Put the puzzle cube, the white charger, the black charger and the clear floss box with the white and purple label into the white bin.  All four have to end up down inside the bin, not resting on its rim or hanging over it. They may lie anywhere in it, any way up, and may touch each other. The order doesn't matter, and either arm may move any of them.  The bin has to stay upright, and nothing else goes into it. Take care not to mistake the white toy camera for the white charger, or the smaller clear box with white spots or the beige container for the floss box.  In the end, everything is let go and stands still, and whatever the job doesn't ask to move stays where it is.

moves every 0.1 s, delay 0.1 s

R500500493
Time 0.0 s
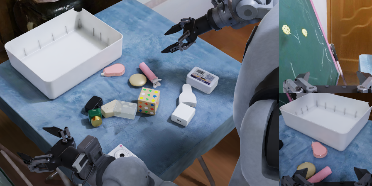C547 R517721516421560511516502599090e664672486 L430712412419524554555500583090e565710322

R499499487
R498500472499502496500e499492511
R498500462498503492500e493495516
R496499445498502489500
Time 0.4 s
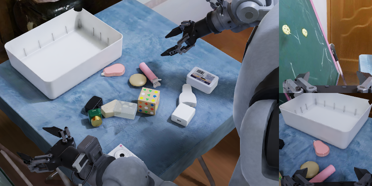C547 R517722506427567515522502598090e659671493 L430712412419524554555500583090e565710322

R493498440498503489500
R494502434498502488500e450497555
R495506434497502488500e436521541
R494509443498502490500
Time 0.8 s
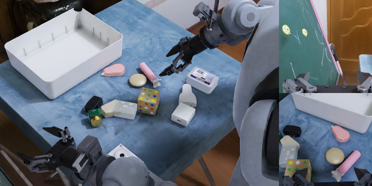C547 R517724486441579518529500596090e646673504 L430712412419524554555500583090e565710322

R492509451498501492500
R494509465498500496500e463525500
R495507479499500499500
R499506492
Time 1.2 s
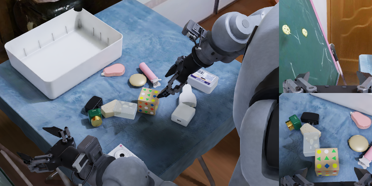C547 R515728471447583517530500595090e630685506 L430712412419524554555500583090e565710322

R499502497e496498504
Re498495506
hold
hold
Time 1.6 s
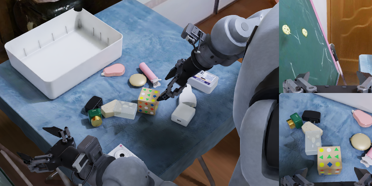C547 R515728471447583517530500595090e629685507 L430712412419524554555500583090e565710322

hold
R496507501
R491513502500499500500
R487518504e488492512
R486521505500499499500e485490516
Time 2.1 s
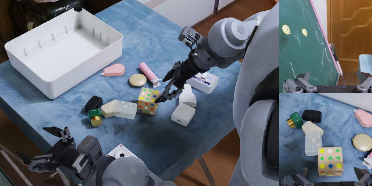C547 R512732470446583516530501596090e627685507 L430712412419524554555500583090e565710322

R489518507
R491513505
R492510502e491491511
R493510502e489487514
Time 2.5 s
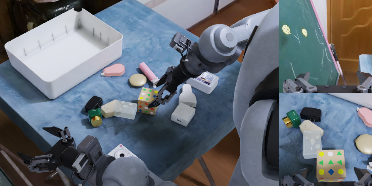C547 R507738472447583516529501596090e623683511 L430712412419524554555500583090e565710322

R495509504
R495508503
R496505502500499501460e493491509
R497503500500499501460e492488511
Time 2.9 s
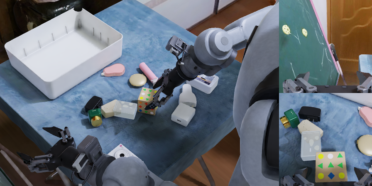C547 R505741473446583515528501596071e619680514 L430712412419524554555500583090e565710322

R500501503501500500460
R500500501500500499460
R501500501500500499460
R500500501501500500460
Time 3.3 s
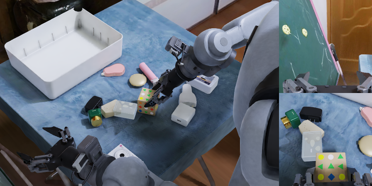C547 R505741473447583515528501596056e618678516 L430712412419524554555500583090e565710322

R500500501501500500460
hold
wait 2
R500495500
R500489500
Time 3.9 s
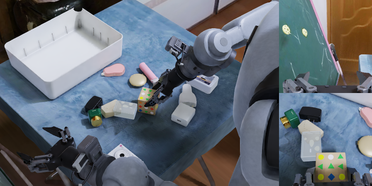C547 R506741473447583516528500596056e617677517 L430712412419524554555500583090e565710322

R498472500
R497459502e489482514
R488447509e482476519
R483444516501501502490
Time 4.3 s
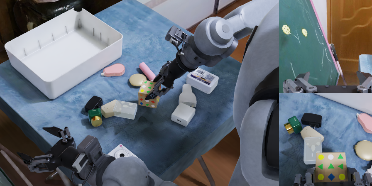C547 R505726475449584515528500596056e612672521 L430712412419524554555500583090e565710322

R469450529501502503490
R460459537501502502490e476478514
R454474547501504501490e475479513
R453483551501504501490
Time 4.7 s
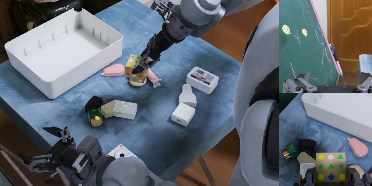C547 R489712489448583517531500595056e603666525 L430712412419524554555500583090e565710322

R454494551500504501490
R452497551500505501490
R453499552500505500490e472477508
R453499551500504500490e470465511
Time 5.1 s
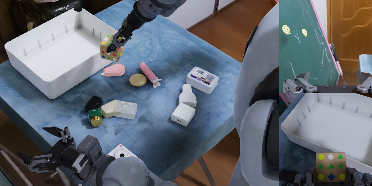C547 R472711504448583518534501594056e594661527 L430712412419524554555500583090e565710322

R454498555501505500490
R454499553501505500490
R454500551501504500490e463464502
R455499553501504500490e461462499
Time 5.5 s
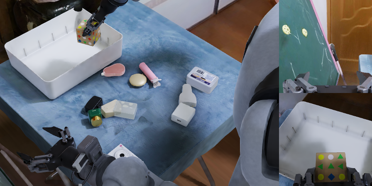C547 R451711525449583520539502592056e578648528 L430712412419524554555500583090e565710322

R457503554502504500490
R459508551502504500490
R469527539501504499490e463492487
R477538532501504499490e468500486
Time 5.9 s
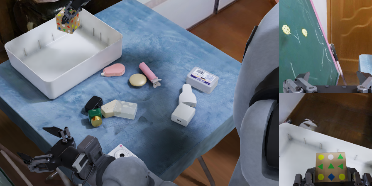C547 R436716540449583523542501591056e566642525 L430712412419524554555500583090e565710322

R489549521
R496552513
R502545505
R502533502
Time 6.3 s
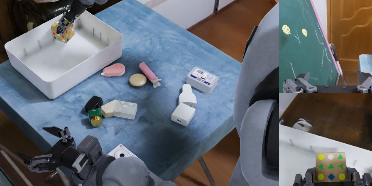C547 R433736545450583524544500590056e557645521 L430712412419524554555500583090e565710322

R500518501
R500513501e494495498
R500507501500500500518e495490499
R500501502501500500518
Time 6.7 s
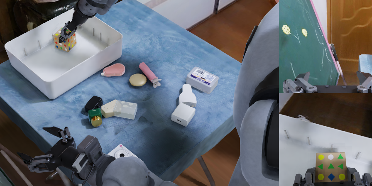C547 R433740545451583524544500590062e556647520 L430712412419524554555500583090e565710322

R499499501500500501516
R499500500500500501505
hold
hold
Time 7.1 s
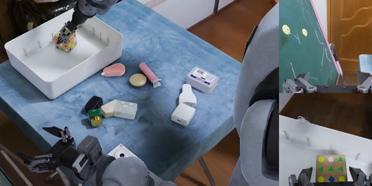C547 R433740545450583524544500590072e556645520 L430712412419524554555500583090e565710322

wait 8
R501493499
R502485499
R504466495500500500511
R505453492500500501511
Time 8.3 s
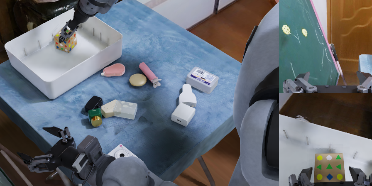C547 R436733545451583526545499589078e560641523 L430712412419524554555500583090e565710322

R513451482499496501508
R524458474499492500500e532468517
R536473466500485500500e542470518
R545485460501479499500
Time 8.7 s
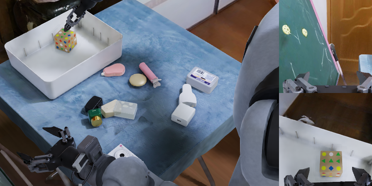C547 R448719536448583518531499595083e574633529 L430712412419524554555500583090e565710322

R553497456500477498500
R551497454500476498500
R552499455500476498500
R551498456499476498500
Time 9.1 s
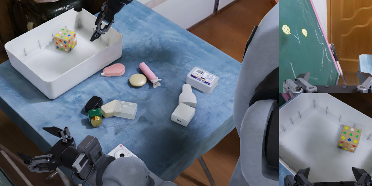C547 R469719519447585500497498600083e593627533 L430712412419524554555500583090e565710322

R552498457500477498500e541486500
R552497457500477499500e539487498
R553498456500477498500
R552499459500477498500
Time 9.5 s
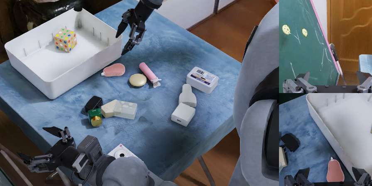C547 R488719505451586486468498595083e608625533 L430712412419524554555500583090e565710322

R551499458500477498500
R552499459500477498500
R551502457500477499500
R550505458500477499500
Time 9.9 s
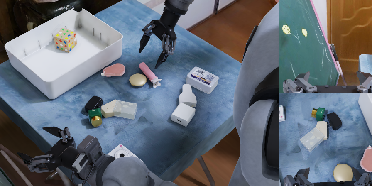C547 R512720486463588470435498576083e622625530 L430712412419524554555500583090e565710322

R551511459499477498500
R550515461500478498500
R543521467500484498500
R537524469499488499500
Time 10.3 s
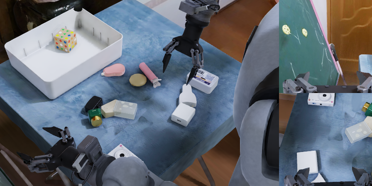C547 R529726474473588462418499557083e629626528 L430712412419524554555500583090e565710322

R525521480499494499500
R516517487
R506509495
R504503497
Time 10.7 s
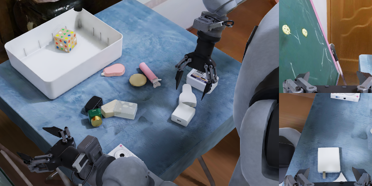C547 R536733468476588460415500553083e630627528 L430712412419524554555500583090e565710322

hold
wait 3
R498506498
R496512495
R494519491
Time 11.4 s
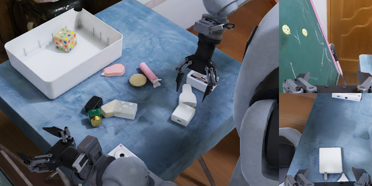C547 R535736466475588460415500552083e626627529 L430712412419524554555500583090e565710322

R493524490
R495521492
R497517494
R496513496
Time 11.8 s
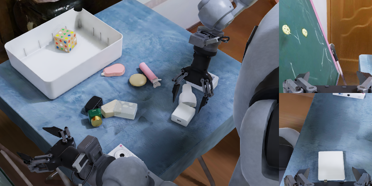C547 R533743463475588460415500552083e617628532 L430712412419524554555500583090e565710322

R497512496
R497510497
R498508498
R499505499
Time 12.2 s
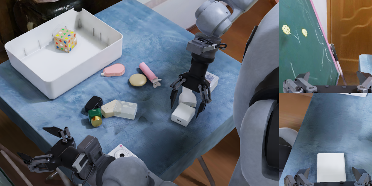C547 R532746461475588460415500552083e613629532 L430712412419524554555500583090e565710322

R499504500
R499502500500499500460
R499501501500499500460
R499501501501500500460
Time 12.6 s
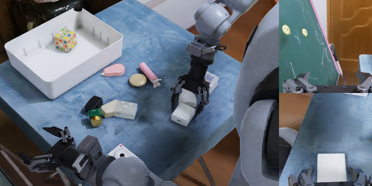C547 R532747461476588460414500552053e611629532 L430712412419524554555500583090e565710322

R499501501501500500460
R499501501500500500460
R499501502500500500460
R499501502500500500460
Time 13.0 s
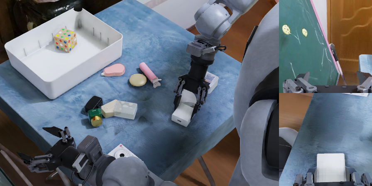C547 R532747461476588460414500552052e611629532 L430712412419524554555500583090e565710322

hold
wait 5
R499495501
R499489501
R498472500
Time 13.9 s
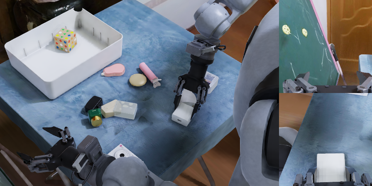C547 R532746462476589460415500552052e613628532 L430712412419524554555500583090e565710322

R497458498
R486448502500503502490
R478444507500505501490
R462450516500512502490
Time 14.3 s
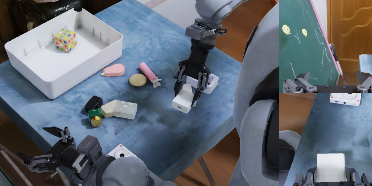C547 R529729464476589461417502555052e619625531 L430712412419524554555500583090e565710322

R450460523500518502490
R444475529501521502490
R440484532501523502490
R442493532501523501490
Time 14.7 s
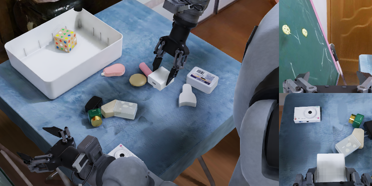C547 R505717475462588472441501581052e610622532 L430712412419524554555500583090e565710322

R442497534501523500490
R442499534501523500490
R441499534501523500490
R441499532500523500490e452492496
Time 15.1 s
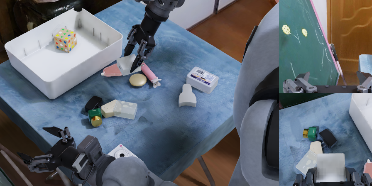C547 R484717487456589485468500595052e594618532 L430712412419524554555500583090e565710322

R440498532500523501490e450491493
R441498535501523501490
R441498534501523500490
R440498533500523500490
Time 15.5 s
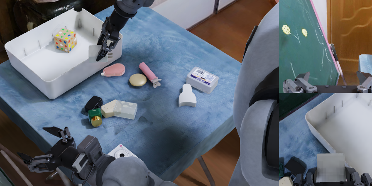C547 R461718501454589501501500600052e574617528 L430712412419524554555500583090e565710322

R439497533500524501490
R440497535501524501490e447503476
R440497533500524501490e445506471
R443502533501523501490
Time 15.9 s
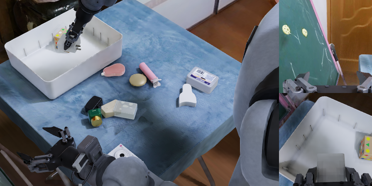C547 R437717513457589516534500594052e553620518 L430712412419524554555500583090e565710322

R446509533501523501490
R457524525500519501490
R467536520500516501490
R484548514499510500490
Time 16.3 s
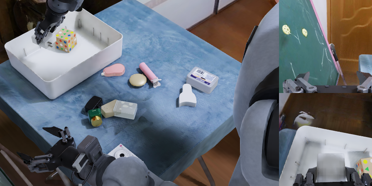C547 R420726523462588528558499582052e535630505 L430712412419524554555500583090e565710322

R492551507499505500490
R498541507e493534485
R500531503e496527489
R499517498
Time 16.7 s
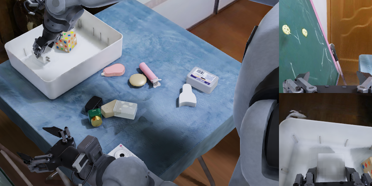C547 R418743525464589529561499579052e529642497 L430712412419524554555500583090e565710322

R499510498
R498504498500500501518
R499502498500500501518
R499501498500500500516
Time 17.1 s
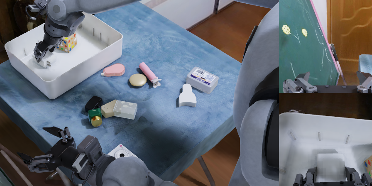C547 R417746525463588529562500579064e529645495 L430712412419524554555500583090e565710322

R500501498500500500505
hold
R500501497
hold
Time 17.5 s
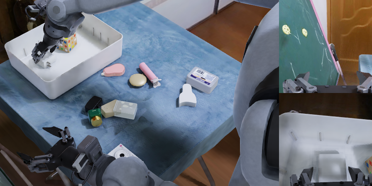C547 R417746525463588530562499579069e529645495 L430712412419524554555500583090e565710322

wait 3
R501493499
R502485499
R502465499
R502451497
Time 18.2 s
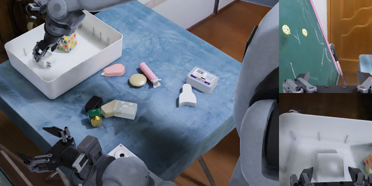C547 R419741525464589530562498578069e532641499 L430712412419524554555500583090e565710322

R510445494499499501511
R520447490498499500511
R537462487498499499508
R547474483498498499500e545487538
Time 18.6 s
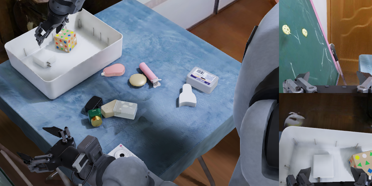C547 R431720524465589529563499578079e545630513 L430712412419524554555500583090e565710322

R559490480497497498500e551498537
R561496478497497498500
R564499478497497498500
R563497478497498498500
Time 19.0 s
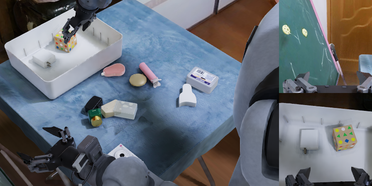C547 R457719518468591526561499579080e565628525 L430712412419524554555500583090e565710322

R566498481498498497500e553507520
R565499480498498498500e554511516
R564500480497498498500
R565499480497498498500
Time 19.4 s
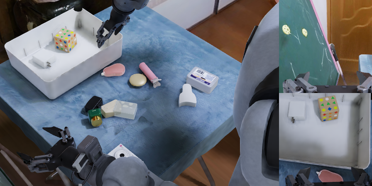C547 R480719513471593523560499580080e583629531 L430712412419524554555500583090e565710322

R565499481498498498500
R566499482498498498500e557506502
R565499482498498498500e558507498
R565500482498498498500
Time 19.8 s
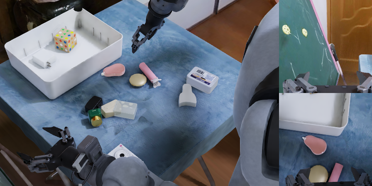C547 R507719508473594521559499580080e606630532 L430712412419524554555500583090e565710322

R564503482498498498500
R566507482497499497500
R566514482497499497500
R564518482498498497500
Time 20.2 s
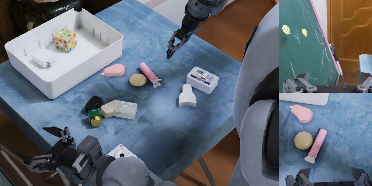C547 R533721503475595518558500581080e630629527 L430712412419524554555500583090e565710322

R556524483498499497500
R547526485
R533523490
R522518492
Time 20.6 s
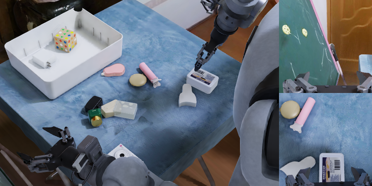C547 R551731499477596517557499582080e645627520 L430712412419524554555500583090e565710322

R509509496
R504503497
hold
hold
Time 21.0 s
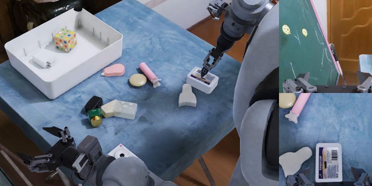C547 R554733498478596516558499582080e646626520 L430712412419524554555500583090e565710322

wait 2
R500506499
R500513499
R499520500499501499500
R499524501
R499520503
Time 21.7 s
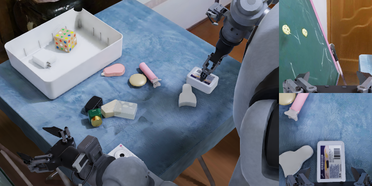C547 R553739497478596516558500581080e643627521 L430712412419524554555500583090e565710322

R500515503
R498512503
R497511503
R498510503
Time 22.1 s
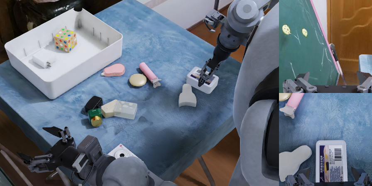C547 R552745498478596515558500581080e639628524 L430712412419524554555500583090e565710322

R498508503
R499506503
R499503502
R499502502501500500460
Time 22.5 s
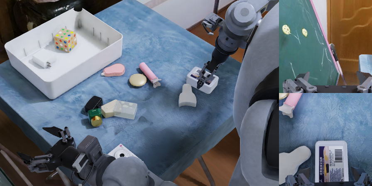C547 R552747498478596516558500581075e637629525 L430712412419524554555500583090e565710322

R499501501501500500460
R500501501500500500460
R500501501500500500460
R500501501500500500460
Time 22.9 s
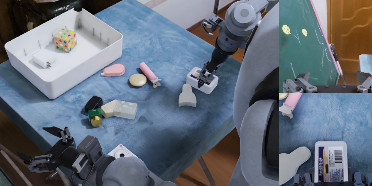C547 R552747498478596516559500581060e637629525 L430712412419524554555500583090e565710322

R500501501500500500460
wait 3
R501501502
R501501502
hold
hold
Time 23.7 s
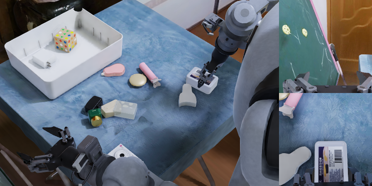C547 R552747498478596516558500581060e638629524 L430712412419524554555500583090e565710322

hold
R501494501
R501488501
R498471501
R495457500
R485444503
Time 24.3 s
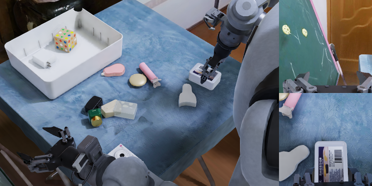C547 R553735498480597515559499581060e642628522 L430712412419524554555500583090e565710322

R478438505501501502490
R459445513502502503490
R447456517502503503490
R436472522502503502490
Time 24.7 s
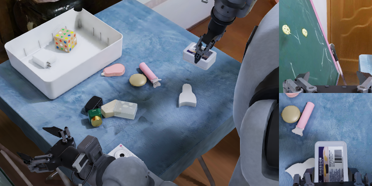C547 R538717502480597516562500578060e634629525 L430712412419524554555500583090e565710322

R432483525501504502490
R431492525501504501490
R432495526501505501490e438513514
R433496524501505501490e440516508
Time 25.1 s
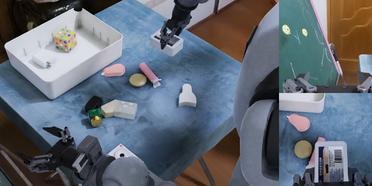C547 R515714510480596518565499576060e612630532 L430712412419524554555500583090e565710322

R434499523500505501490
R433499523500505500490
R434498524500505500490
R433496524500505501490
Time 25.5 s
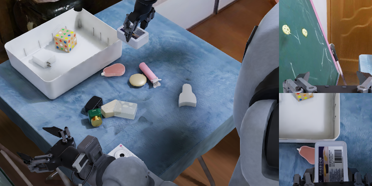C547 R489715518482596519570499572060e588635532 L430712412419524554555500583090e565710322

R433496524500505501490
R438501522500505501490
R443506520500505501490
R457524517500505500490
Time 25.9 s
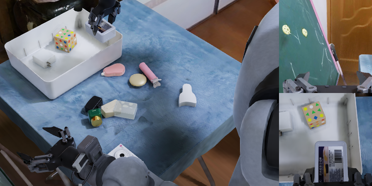C547 R461718527482596520574500567060e566638526 L430712412419524554555500583090e565710322

R469541512500504500490
R487555508e482531486
R496557504e490533488
R499545499
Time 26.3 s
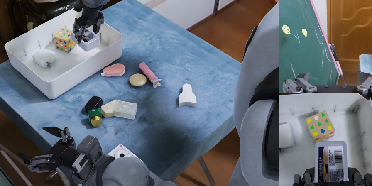C547 R456736530482596521576500565060e558645521 L430712412419524554555500583090e565710322

R499531498
R498517499
R500512499
R498504498500501500518
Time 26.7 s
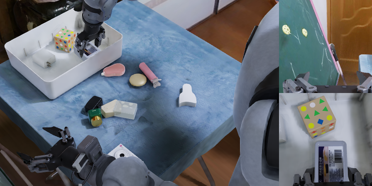C547 R456745530483596521576500565060e557650519 L430712412419524554555500583090e565710322

R498502498500501500518
R499500498500500500516
R499500498500500500505
R499499498
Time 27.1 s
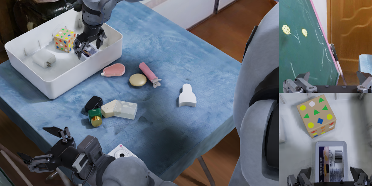C547 R456746530483596521577500564076e556651519 L430712412419524554555500583090e565710322

R499499498
R499500498
R499500498
R499499498
R499499498
R499499498
R499499498
R499499498
R499499498
R499499498
R499499499
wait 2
R499491499
R499483498
R498463496
R500450496
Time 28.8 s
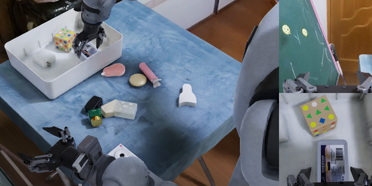C547 R457740528484596521577498564076e557648520 L430712412419524554555500583090e565710322

R499444486499496501500
R501447476498492499500
R504464461498490498500
R505478450498490499500
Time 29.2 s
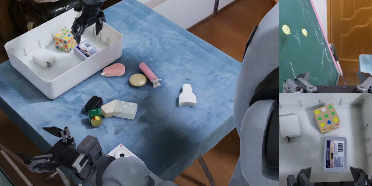C547 R458720516484597517570499571076e558642522 L430712412419524554555500583090e565710322

R510495439497488498500
R510501434497487497500
R510511432497487497500
R511519432497487496500
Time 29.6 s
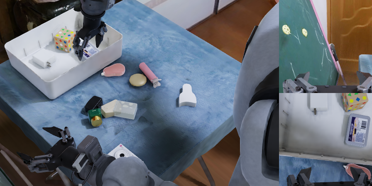C547 R462722490486598510557500582076e555642520 L430712412419524554555500583090e565710322

R512526443498489496500
R509529451498491497500
R507526469499495498500
R505520481
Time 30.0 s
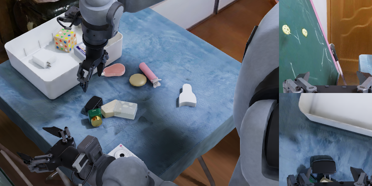C547 R465731473488599507548499588076e551646517 L430712412419524554555500583090e565710322

R502510493e498497499
R501504497e499494501
hold
hold
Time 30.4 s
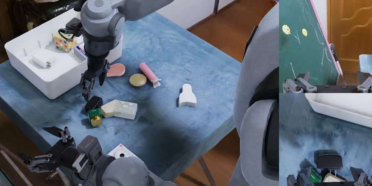C547 R466733472489599507548499588076e549646515 L430712412419524554555500583090e565710322

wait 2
R499507501
R498515501
R498525503
R498530503
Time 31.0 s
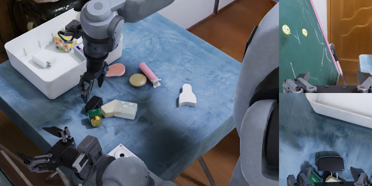C547 R464738472488599507548500588076e549648515 L430712412419524554555500583090e565710322

R499526503
R500520503
R499514502
R500512502
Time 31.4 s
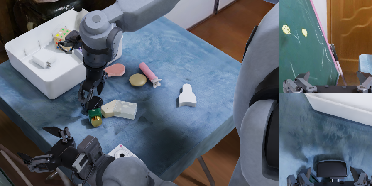C547 R463746472488599507548500588076e548651513 L430712412419524554555500583090e565710322

R500508501500500500460
R501505502500500500460
R501503501500500500460
R501503502500500500460
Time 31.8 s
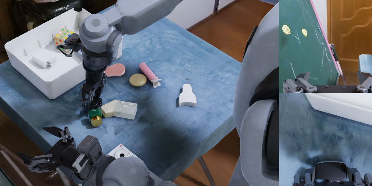C547 R463747472488599507548500588059e548652513 L430712412419524554555500583090e565710322

R501503502500500500460
R502503502500501500460
R502503502
R502503502
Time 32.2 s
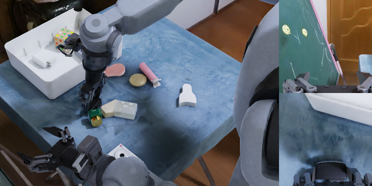C547 R463747472487599507548500588059e548652513 L430712412419524554555500583090e565710322

R502503501
R502503501
R502503501
R502497502
R502491502
R501474501
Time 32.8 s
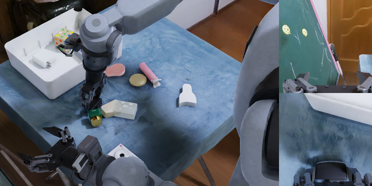C547 R464747472489599507548500587059e548651513 L430712412419524554555500583090e565710322

R498459501
R491447508500502502490
R488443515501505502490
R477448530502508503490
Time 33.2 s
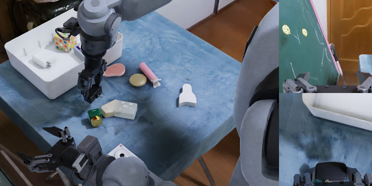C547 R462729475489599508551499586059e548645515 L430712412419524554555500583090e565710322

R470458540502510503490
R466474552502512503490
R462483554502512503490
R464497554503512503490
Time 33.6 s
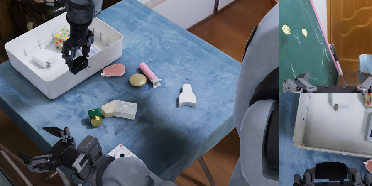C547 R450717493486598512563499577059e545639514 L430712412419524554555500583090e565710322

R466505551502512503490
R475524540502511502490e485518484
R483540533502511501490e487527483
R492553514500507500490
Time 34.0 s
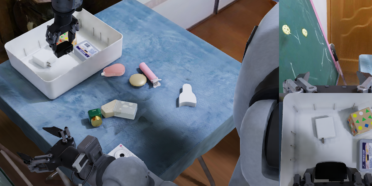C547 R437728509484597518575500567059e539644507 L430712412419524554555500583090e565710322

R497552509500504500490
R501542504
R502531503
R500517502
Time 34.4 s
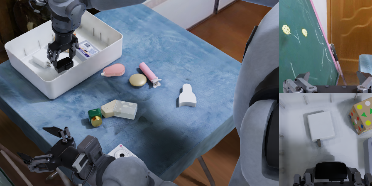C547 R437742510485597518576500565059e537651504 L430712412419524554555500583090e565710322

R501512502
R501506501500501500518
R501504501500500500518
R500502501500500500516
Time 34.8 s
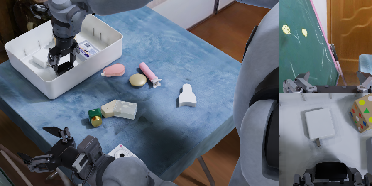C547 R437745510485597518576500564073e537652502 L430712412419524554555500583090e565710322

R501501501500500500505
hold
hold
hold
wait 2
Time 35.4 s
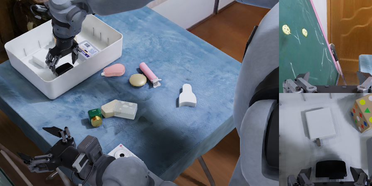C547 R437745511485597518576500564076e537652503 L430712412419524554555500583090e565710322

hold
R501494500
R501488500
R500474499
R500463498
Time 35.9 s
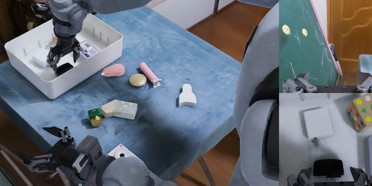C547 R439742511486597518577499564076e538650505 L430712412419524554555500583090e565710322

R504451496500500501514
R508445493500500501514
R515445490500499501510
R522448487e521488520
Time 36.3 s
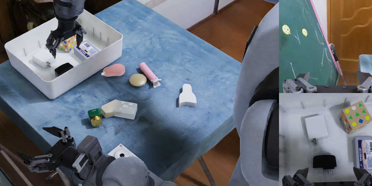C547 R445720509487597519577498563089e544644512 L430712412419524554555500583090e565710322

R523458487e521491518
R519465485
R515476489
R509482493
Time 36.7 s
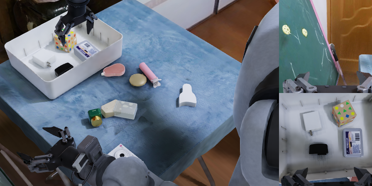C547 R452709505486597518577499564089e549640517 L430712412419524554555500583090e565710322

R504491496
R500495499e502493502
R499497500e501494502
R500497501
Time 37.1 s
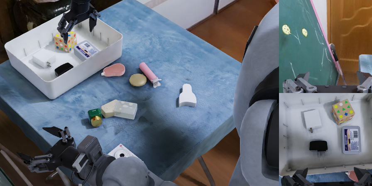C547 R453707504485597518576499564089e551639518 L430712412419524554555500583090e565710322

hold
hold
hold
hold
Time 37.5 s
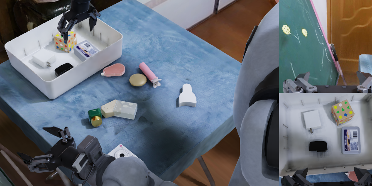C547 R453707504485597518577499564089e551638518 L430712412419524554555500583090e565710322

hold
hold
hold
hold
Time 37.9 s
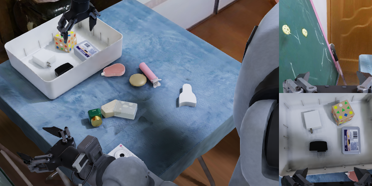C547 R453706504485597518577500564089e551638518 L430712412419524554555500583090e565710322

hold
hold
hold
hold
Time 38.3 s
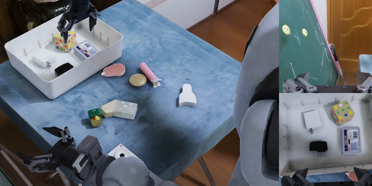C547 R453706504485597518577500564089e551638518 L430712412419524554555500583090e565710322

done
